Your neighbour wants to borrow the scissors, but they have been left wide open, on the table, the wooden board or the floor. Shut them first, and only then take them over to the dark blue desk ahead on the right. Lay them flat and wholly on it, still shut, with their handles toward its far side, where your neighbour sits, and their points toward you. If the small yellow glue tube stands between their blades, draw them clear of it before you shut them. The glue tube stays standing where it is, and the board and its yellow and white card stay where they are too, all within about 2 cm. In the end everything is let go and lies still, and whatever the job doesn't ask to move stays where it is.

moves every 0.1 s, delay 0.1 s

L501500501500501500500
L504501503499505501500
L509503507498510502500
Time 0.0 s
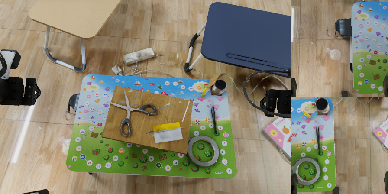C562 R597642319501590545600503493098 L419641327504589545600498495098

L515506511497517504500
L522507514497524505500
L527508515497531507500
L532508516497536507500
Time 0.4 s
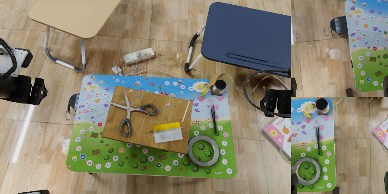C562 R597642319501590545600503493098 L423644330507591541598501480098

L538510517497541508500
L544513516497545508500
L548516513496549508500
L552518511496552507500
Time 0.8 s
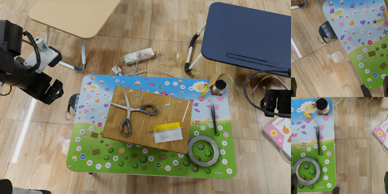C562 R597642319501590545600503493098 L435648337514593533582508443098

L554520508497554506500
L557522504497555506500
L558523500497556505500
L559523497497556504500
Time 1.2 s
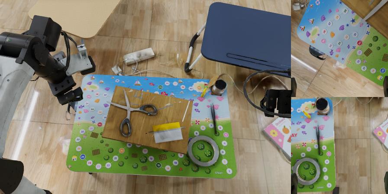C562 R597642319501590545600503493098 L453655341521596520541510409098

L558524492497556502500
L556524488497554501500
L553523483497552500500
L550522481497549500500
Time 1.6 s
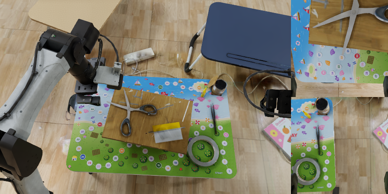C562 R597642319501590545600503493098 L472664341524597507487510401098

L545521479496545499500
L540520479496541499500
L534518479495536498500
L527515479495530498500
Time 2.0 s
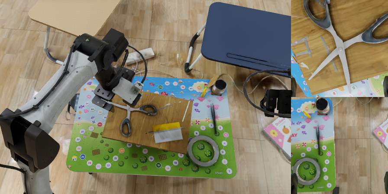C562 R597642319501590545600503493098 L486671337524597496446509416098

L521511481495524498500
L513506483495517499500
L507503487495510499500
L503501488494506499500
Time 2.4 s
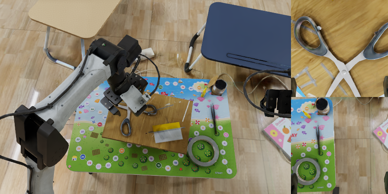C562 R597642319501590545600503493098 L493675334523597491429510430098

L501501488494504500500
L501501489494503500500
L500502489494502500500
L500502489494502500500
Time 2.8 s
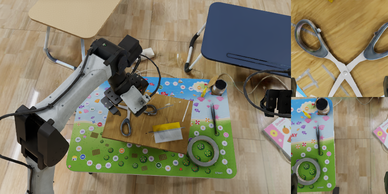C562 R597642319501590545600503493098 L493674334523597491427511432098

L500502490494502500500
L500501492496501500500
L501500495
L501499498
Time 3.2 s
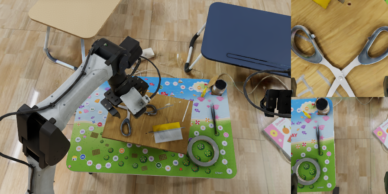C562 R597642319501590545600503493098 L493675332523596486426507433098

hold
hold
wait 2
L507503494499500502500
L515507488498500503500
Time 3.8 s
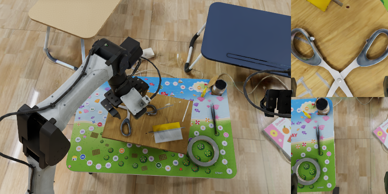C562 R597642319501590545600503493098 L493675331523596485426507433098

L518511485498500504500
L517516487497499504500
L508518495498497504500
L501522501499497503500
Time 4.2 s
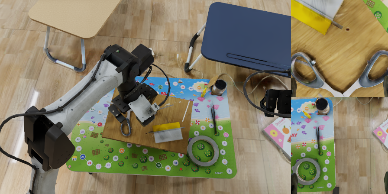C562 R597642319501590545600503493098 L499677326520596482424504436098

L498522503500497503500
L498520504501497502500
L499515506502497501500
L499513506502497501500
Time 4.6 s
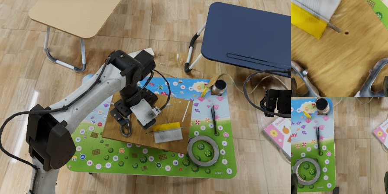C562 R597642319501590545600503493098 L500682325519596480424501435098

L499509506502498501500
L498507505502498501500
L497506504
L497506503
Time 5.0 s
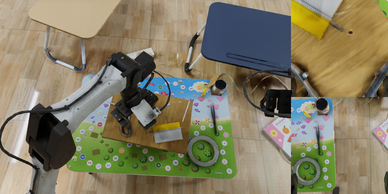C562 R597642319501590545600503493098 L500684325519596481424502435098

L497505503
L497504503
L497503503
L497502503
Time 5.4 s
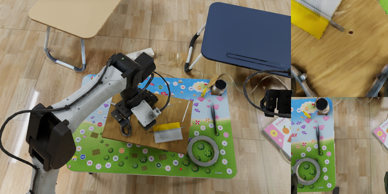C562 R597642319501590545600503493098 L500685325519596480424502435098

L497502503
L497502503
L497501502501499501460
L498501502501499501460
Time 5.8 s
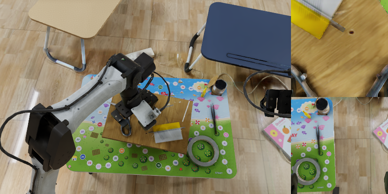C562 R597642319501590545600503493098 L500685326520596481425502434089

L498501500500500501460
L498501498500500501460
L498501498499501501460
L498501498499501501470
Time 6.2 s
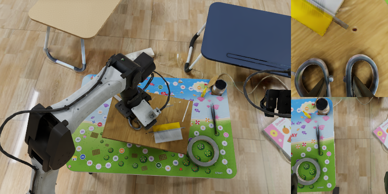C562 R597642319501590545600503493098 L500685326519597483426503433026

L498501498499501501479
L499501498499501501479
L499501498499501501479
L498497498
L498493498
L496483495500500499490
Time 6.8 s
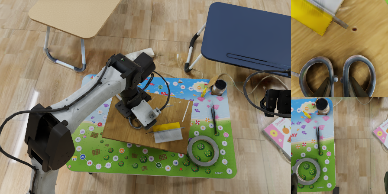C562 R597642319501590545600503493098 L500685326519597483426503433022

L495474494501500498490
L496465494503499495490
L496456493505499493490
L498455495507499492490
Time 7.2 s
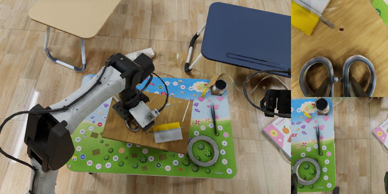C562 R597642319501590545600503493098 L497683324516597480426499433022

L499459497507499491490
L501469499505499493490
L502478501504499494490
L504482502503499494490
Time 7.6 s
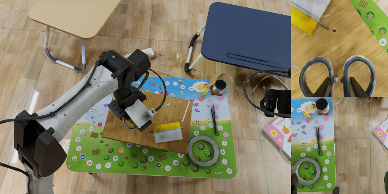C562 R597642319501590545600503493098 L496676322518597484426503433022

L504483503504499494490
L504482503504499494490
L504482503504499494490
L505484503503499494490
L505487502503500495490
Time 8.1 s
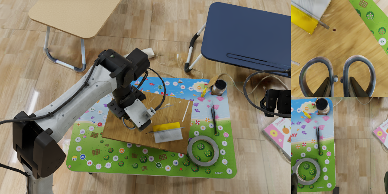C562 R597642319501590545600503493098 L495675323520597485426505433022

L504493500501500496490
L503498499
L503501500
L502502501
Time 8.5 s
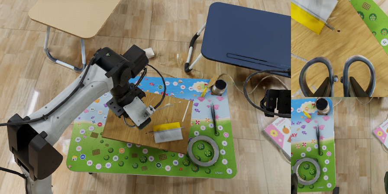C562 R597642319501590545600503493098 L496672323523596487426508433022

L501502501
L501502501
L500502501
hold
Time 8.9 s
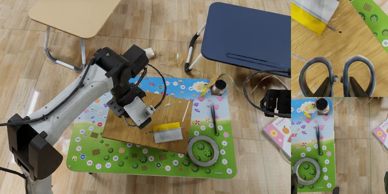C562 R597642319501590545600503493098 L497671323524596487427509433022

L500502500
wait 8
L499502500499497501490
L499501500499494501490
L499501500499487501490
L498501501499481501490
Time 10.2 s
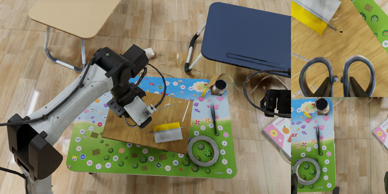C562 R597642319501590545600503493098 L497672323524596487429509430022

L498499501500476501490
L498493502501473500490
L497490503503472499490
L497491505503470500490
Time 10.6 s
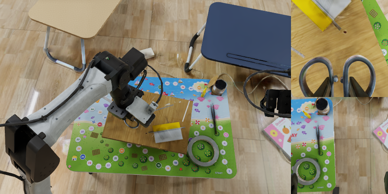C562 R597642319501590545600503493098 L496673323525596489445505416022

L497493505502470500490
L498494506502470500490
L498495505502470500490
L498494505503470500490
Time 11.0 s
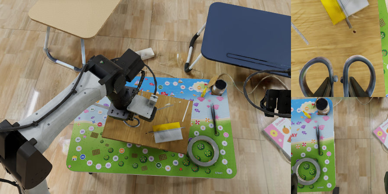C562 R597642319501590545600503493098 L495673323527596495471503404022

L498493505503470500490
L498492505503470500490
R495501498 L498492506503469500490
R490501496502499500500 L498493505503469500490
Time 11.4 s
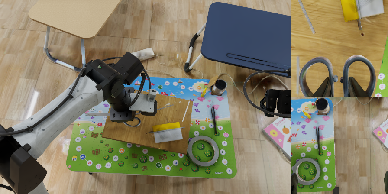C562 R597642319501590545600503493098 L494673323526597501499502400022

R478503490504499500494 L498494506503470500490
R467501484507498499494 L498493506504470500490
R474496487507499499500 L498493506504477499490
R475495488508501499493 L498493506505480499490
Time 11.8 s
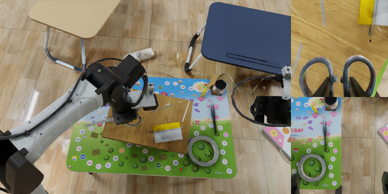C562 R588645316497589545600503499093 L494673323523597507527501404022

R475498490508503499493 L498493506505481499490
R467503487507501499500 L498493506505480500490
R465500485509502500494 L498492505505480500490
R468498486510504500494 L498492505505479500490
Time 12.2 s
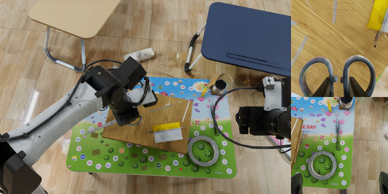C562 R578646312496587549600503504087 L493673323521597511542501409022

R469499487510505500500 L497492505505479499490
R470499488510506500493 L497492506505479499490
R471499489510506500493 L497493506505479499490
R471499489511507500500 L497492506505479500490
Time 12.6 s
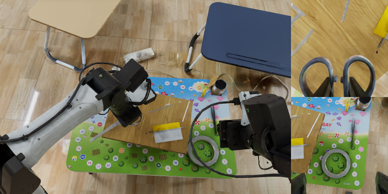C562 R562648305493583555599501511077 L493672323518597514560500420022

R472499490511508501493 L497492506505479500490
R472498490512508502493 L497492506505479500490
R472498492512509502500 L496492506505479500490
R471499492511508502494 L496492506505479500490
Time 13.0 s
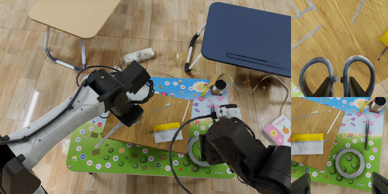C562 R549649298490579560599500515069 L493672324515597517574500433022

R470500493511508502494 L496492506505479500490
R470500492512507502500 L496491506505479500490
R469499492512506502493 L496491506506479500490
R469498492512506502493 L496491506506479501490
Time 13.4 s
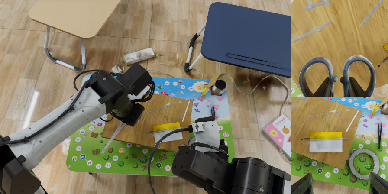C562 R535652293490575565599499517063 L492672324512597520586500448022

R468496492512505503500 L496491507506479501490
R466493492513504505493 L496491507505479501490
R464490492513504506493 L496492508505479501490
R463490492513503506500 L496494508505479501490
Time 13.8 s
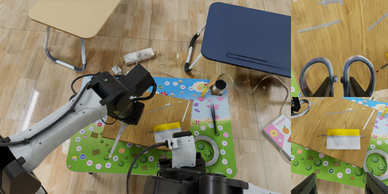C562 R523655288490571570598497518053 L492671323509597522594500466022

R462491492512503505495 L496496508504479502490
R462492492512502505495 L496498508504478503490
R465492493512501505500 L496498508504479503490
R467497500511501505500 L495498507504478503490
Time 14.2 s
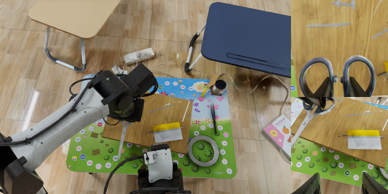C562 R511657284488566574598497519047 L491670324506597524598499482022

R471501507510501504500 L495497506504478503490
R476501511509502504500 L495497507505481503490
R482501514508501503500 L496498506505485504490
R488500517507501502500 L495498506504489504490
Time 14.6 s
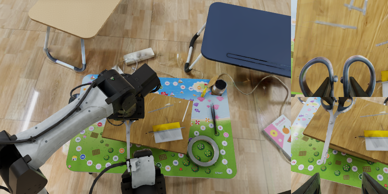C562 R500661282485561577598500520047 L491670324501597525600498503022

R493501519506501500500 L496498507504492504490
R496504517506501498500 L496498507504494504490
R497505514505501498500 L496499507504495504490
R499503511505501498500 L497498506504497504490
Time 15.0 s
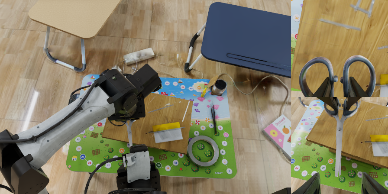C562 R497662286483560578598502519047 L491670324499597525599498511022

R501503511505501498500 L497498507505498504490
R501503512505501497500 L497498507505499504490
R502504513504501497500 L497499506504499504490
R502502512504501497500 L499499504503499503490
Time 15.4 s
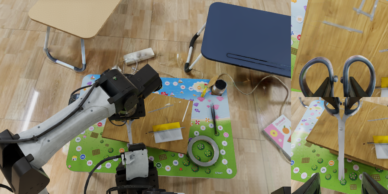C562 R496664288483559579598502520047 L490670325497596527599500513021

R502502509504501497500 L499499502
R502500506504501497500
R503500505503501497500
R504500505503501497500
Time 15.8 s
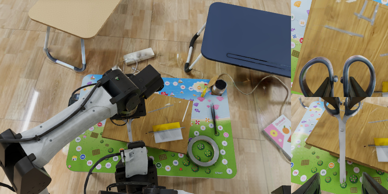C562 R496664289483559579598502520047 L490670326495596529599502513021

R504500505503501497500
R504500505503501497500
R503499504503501498500
R502499503
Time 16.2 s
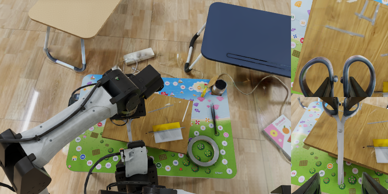C562 R496665290484558580598500519047 L490670326494596529599502513021

R502499502
hold
hold
hold
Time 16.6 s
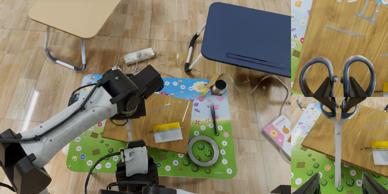C562 R497664291485557581598499519047 L490670326494596529599502513021

hold
R499502503500500501492
R497505505500500501492
R495511512500499501486
R492515516500498502490
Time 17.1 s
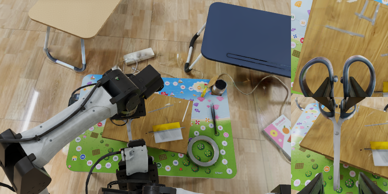C562 R497666292486557581598498518038 L490670326494596529599502513021

R491516514500497502490
R489512510499496503495
R488506503498496503500
R490503500498497503500
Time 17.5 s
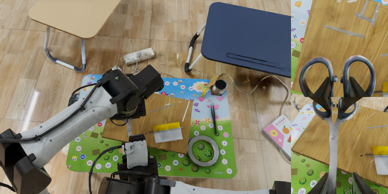C562 R497670297486555582598497519026 L490670326494596529599502514021

R491502498498497503500
R493502497497497502500
R494503497497498501473
R495503497497498501473
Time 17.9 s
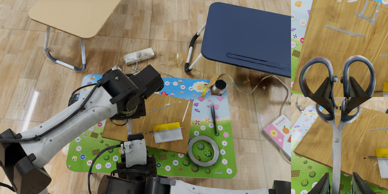C562 R496670298484555582598498520018 L490670326494596529599502514021

R496502497498499501491
R496502498498499501492
R496502498498499501492
R497502498498499501492
R497501498 L500500500499501500514
R497501498 L500500500499501500509
R497502498 L500500500500501500507
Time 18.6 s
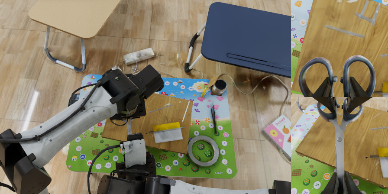C562 R495671297483556581598499521008 L490670326494596529599502514027

R500496501
R502491503503501501492
R502490503503502501492
R502491503503502501492
R502491503503502501492 L500495501
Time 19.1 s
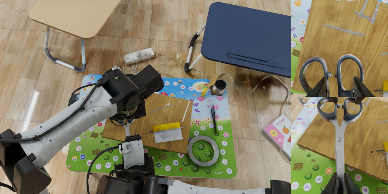C562 R494673296482559579597499522008 L490670326494596528599502513030

R503493503503501501492 L500490501
R503494502 L490480498502500500500
R502495501 L480474495503500500500
R502496501 L466476490504500502500
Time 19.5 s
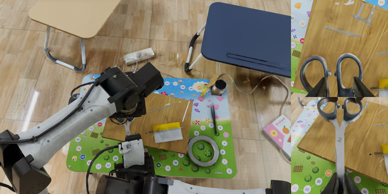C562 R494672297483558580598499522008 L491667326496595529599500513030

R501497500 L457477488506499502500
L450483488506499503500
L463491493504499504500
R500502500 L468494496504499504500
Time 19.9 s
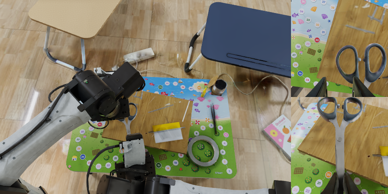C562 R495670297483556581598500521008 L479658321498594534599498513030

R500502500 L471497497504500504500
R500502500 L469499496504500504500
R500502500 L473495498505500503500
R501503500 L479494500506500502500
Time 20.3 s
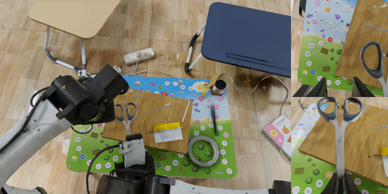C562 R495670297482556581598500521008 L470657319496593537599500512030

R501502500 L484497501504499503500
R501502499 L486500502503499503500
L487500502503499503500
L486500501503499502500
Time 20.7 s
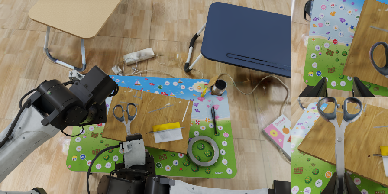C562 R495671297482556581598500521008 L465655318495592540599500512030

L487499502503499502500
L487498502503499502500
L489499503503499502500
L492501503502499502500
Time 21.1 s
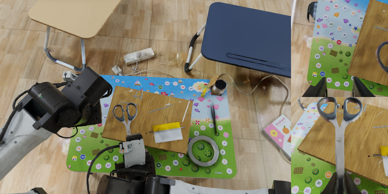C562 R495671297482556581598500521008 L462654317495591541599500512030

L494502503
L496502504
L496502504
L496502504
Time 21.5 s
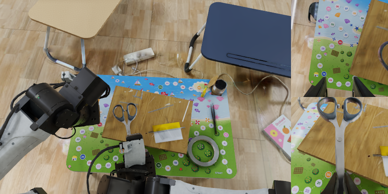C562 R495671297482556581598500521008 L462654317495591541599500511030

L497501503
L498501502
hold
hold
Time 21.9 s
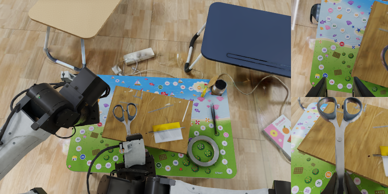C562 R495671297482556581598500521008 L461654318494590542599501512030

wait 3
R500501503
R500501510499502500492
R501503521498503499492
R503504536496505499492
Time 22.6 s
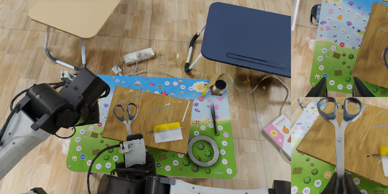C562 R496671298484557581598499520008 L461654318493590543599501513030

R503505549495506499492
R502506559494507500492
R503508569493506501492
R509510577493505501492
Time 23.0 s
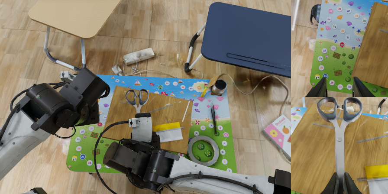C562 R502672314494561579600499509008 L461654318493590543599501513030

R518510586493505502492
R526508592495504503492
R536506596496504504492
R548504598498503505492
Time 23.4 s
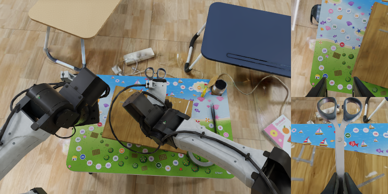C562 R515675342505566575600499495008 L461654318493590543599501513030

R560502598500502505492
R571501596502501505492
R581499591504499504492
R589497583506498503492
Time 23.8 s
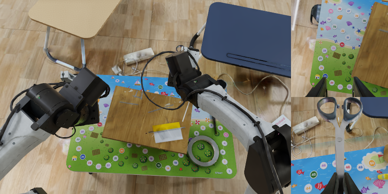C562 R539677368512569571598501483008 L461654318493590543599501513030

R595495573508498502492
R597493564510497500492
R597492554511496499492
R593491545512496497492
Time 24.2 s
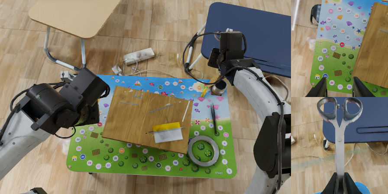C562 R582677389519567572596503472008 L461654318493590543599501513030

R587489536512495497492
R575488529512495496492
R561488524511494496492
R545489521510494496492
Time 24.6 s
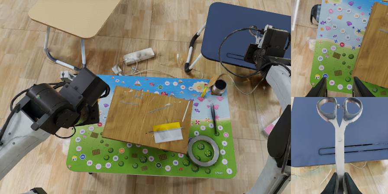C562 R615677394525563574595501467008 L461654318493590543599501513030

R526490520509493497492
R509492519508493498492
R499493519507493499492
R495493519507494499492
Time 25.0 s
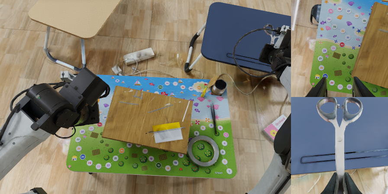C562 R626676394526561575594500467008 L461654318493590543599501513030

R496494518507495499492
R497494517507495499492
R497495517506495499492
R497495515505496500492
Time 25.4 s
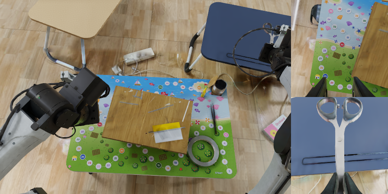C562 R626676395525559577595500469008 L461654318493590543599501513030

R498495510504498500492
R498494505503499500492
R499496502
hold
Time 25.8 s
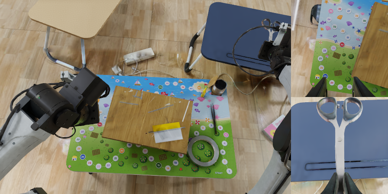C562 R626675398523556580596501472008 L461654318493590543599501513030

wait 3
R500506503
R500511507
R501524515
R501535521499499500492
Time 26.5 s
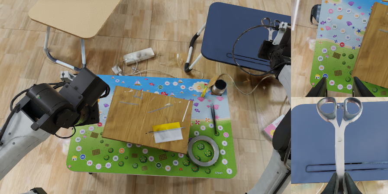C562 R626675400523555580596501472008 L461654318493590543599501513030

R502537520
R502537520
R502533521
R503530524
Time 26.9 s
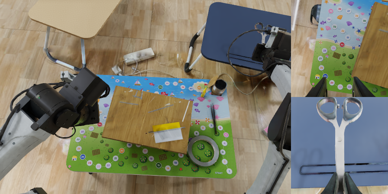C562 R626688406522557579596501473008 L461654318493590543599501513030

R502532525
R502536525501499500492
R502537523
R503539522
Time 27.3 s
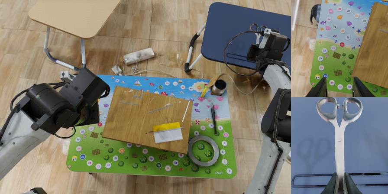C562 R627699415521556580597501474008 L461654318493590543599501513030

R502540520
R501531515
R501528510
R501525507
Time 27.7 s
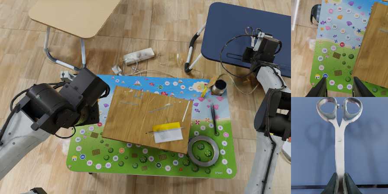C562 R627710421521556580597501475008 L461654318493590543599501513030

R502519505
R502517503
R501515500
R501513500
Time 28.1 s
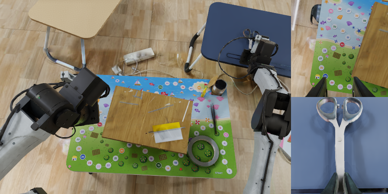C562 R628715423521556580597501475008 L461654318493590543599501513030

R501512500
R501513499
R501514499
R500513498
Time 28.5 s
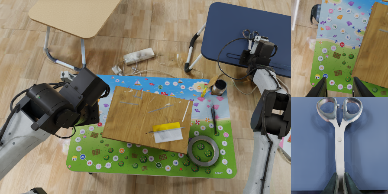C562 R628717423521555581597501475008 L461654318493590543599501513030

R500511498
R500508499
R501509498499500500522
R500509498499500500522
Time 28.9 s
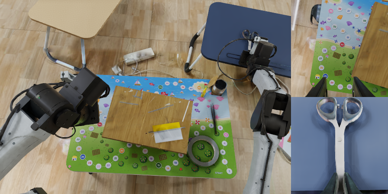C562 R628717423521555581597501475010 L461654318493590543599501513030

R500509498499500500517
R500512496
R499513495496500501500
R499512495496500501500
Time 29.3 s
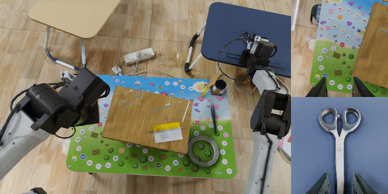C562 R628717424521553582597501475029 L461654318493590543599501513030

R499504493497500501500
R499495491497500501500
R496478482497500501500
R494459474496500501500
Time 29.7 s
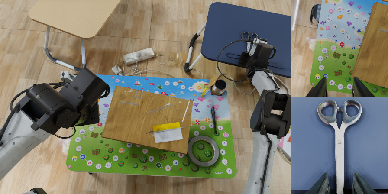C562 R628719422521555581597501475029 L461654318493590543599501513030

R492446461495500501500
R491432458496500501500
R490426458498500500500
R491426459499500500500
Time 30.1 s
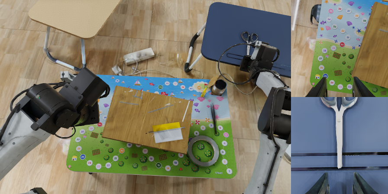C562 R624712409519563575597501475029 L461654318493590543599501513030

R493442467
R494459473498500500500
R497476483
R498486488
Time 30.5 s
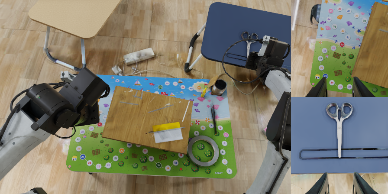C562 R622697401519563575597501475029 L461654318493590543599501513030

R498486492
R499483494
R499481495
R499481495
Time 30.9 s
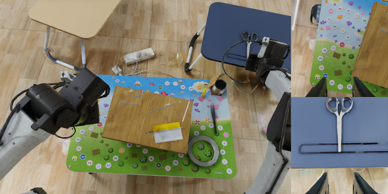C562 R622698400519565573597501475029 L461654318493590543599501513030

R500481497
R500484499
R500491500
hold
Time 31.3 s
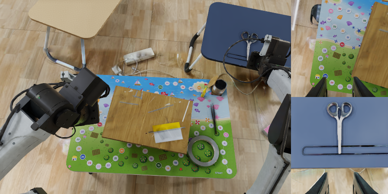C562 R621693399519564575597501475029 L461654318493590543599501513030

R500503499
R500503500
R500503500
R500502500
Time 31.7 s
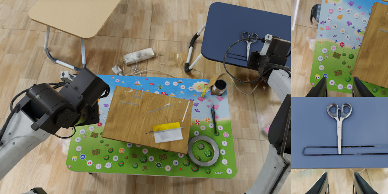C562 R621693399519564575597501475029 L461654318493590543599501513030

R500502500
R500502500
R500502500
R500502500
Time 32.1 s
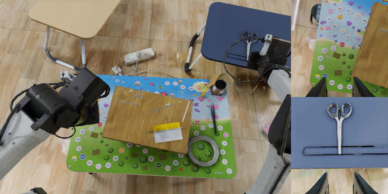C562 R621693399519564575597501475029 L461654318493590543599501513030

R500502500
R500502500
R500502500
hold
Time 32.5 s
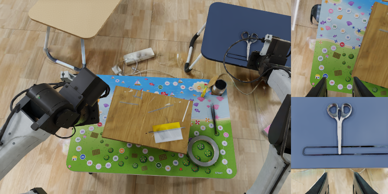C562 R621693399519564575597501475029 L461654318493590543599501513030

R500502500
hold
hold
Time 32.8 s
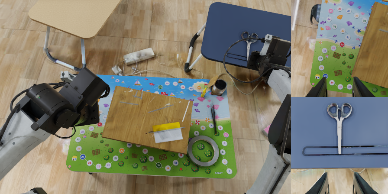C562 R621693399519564575597501475029 L461654318493590543599501513030

done
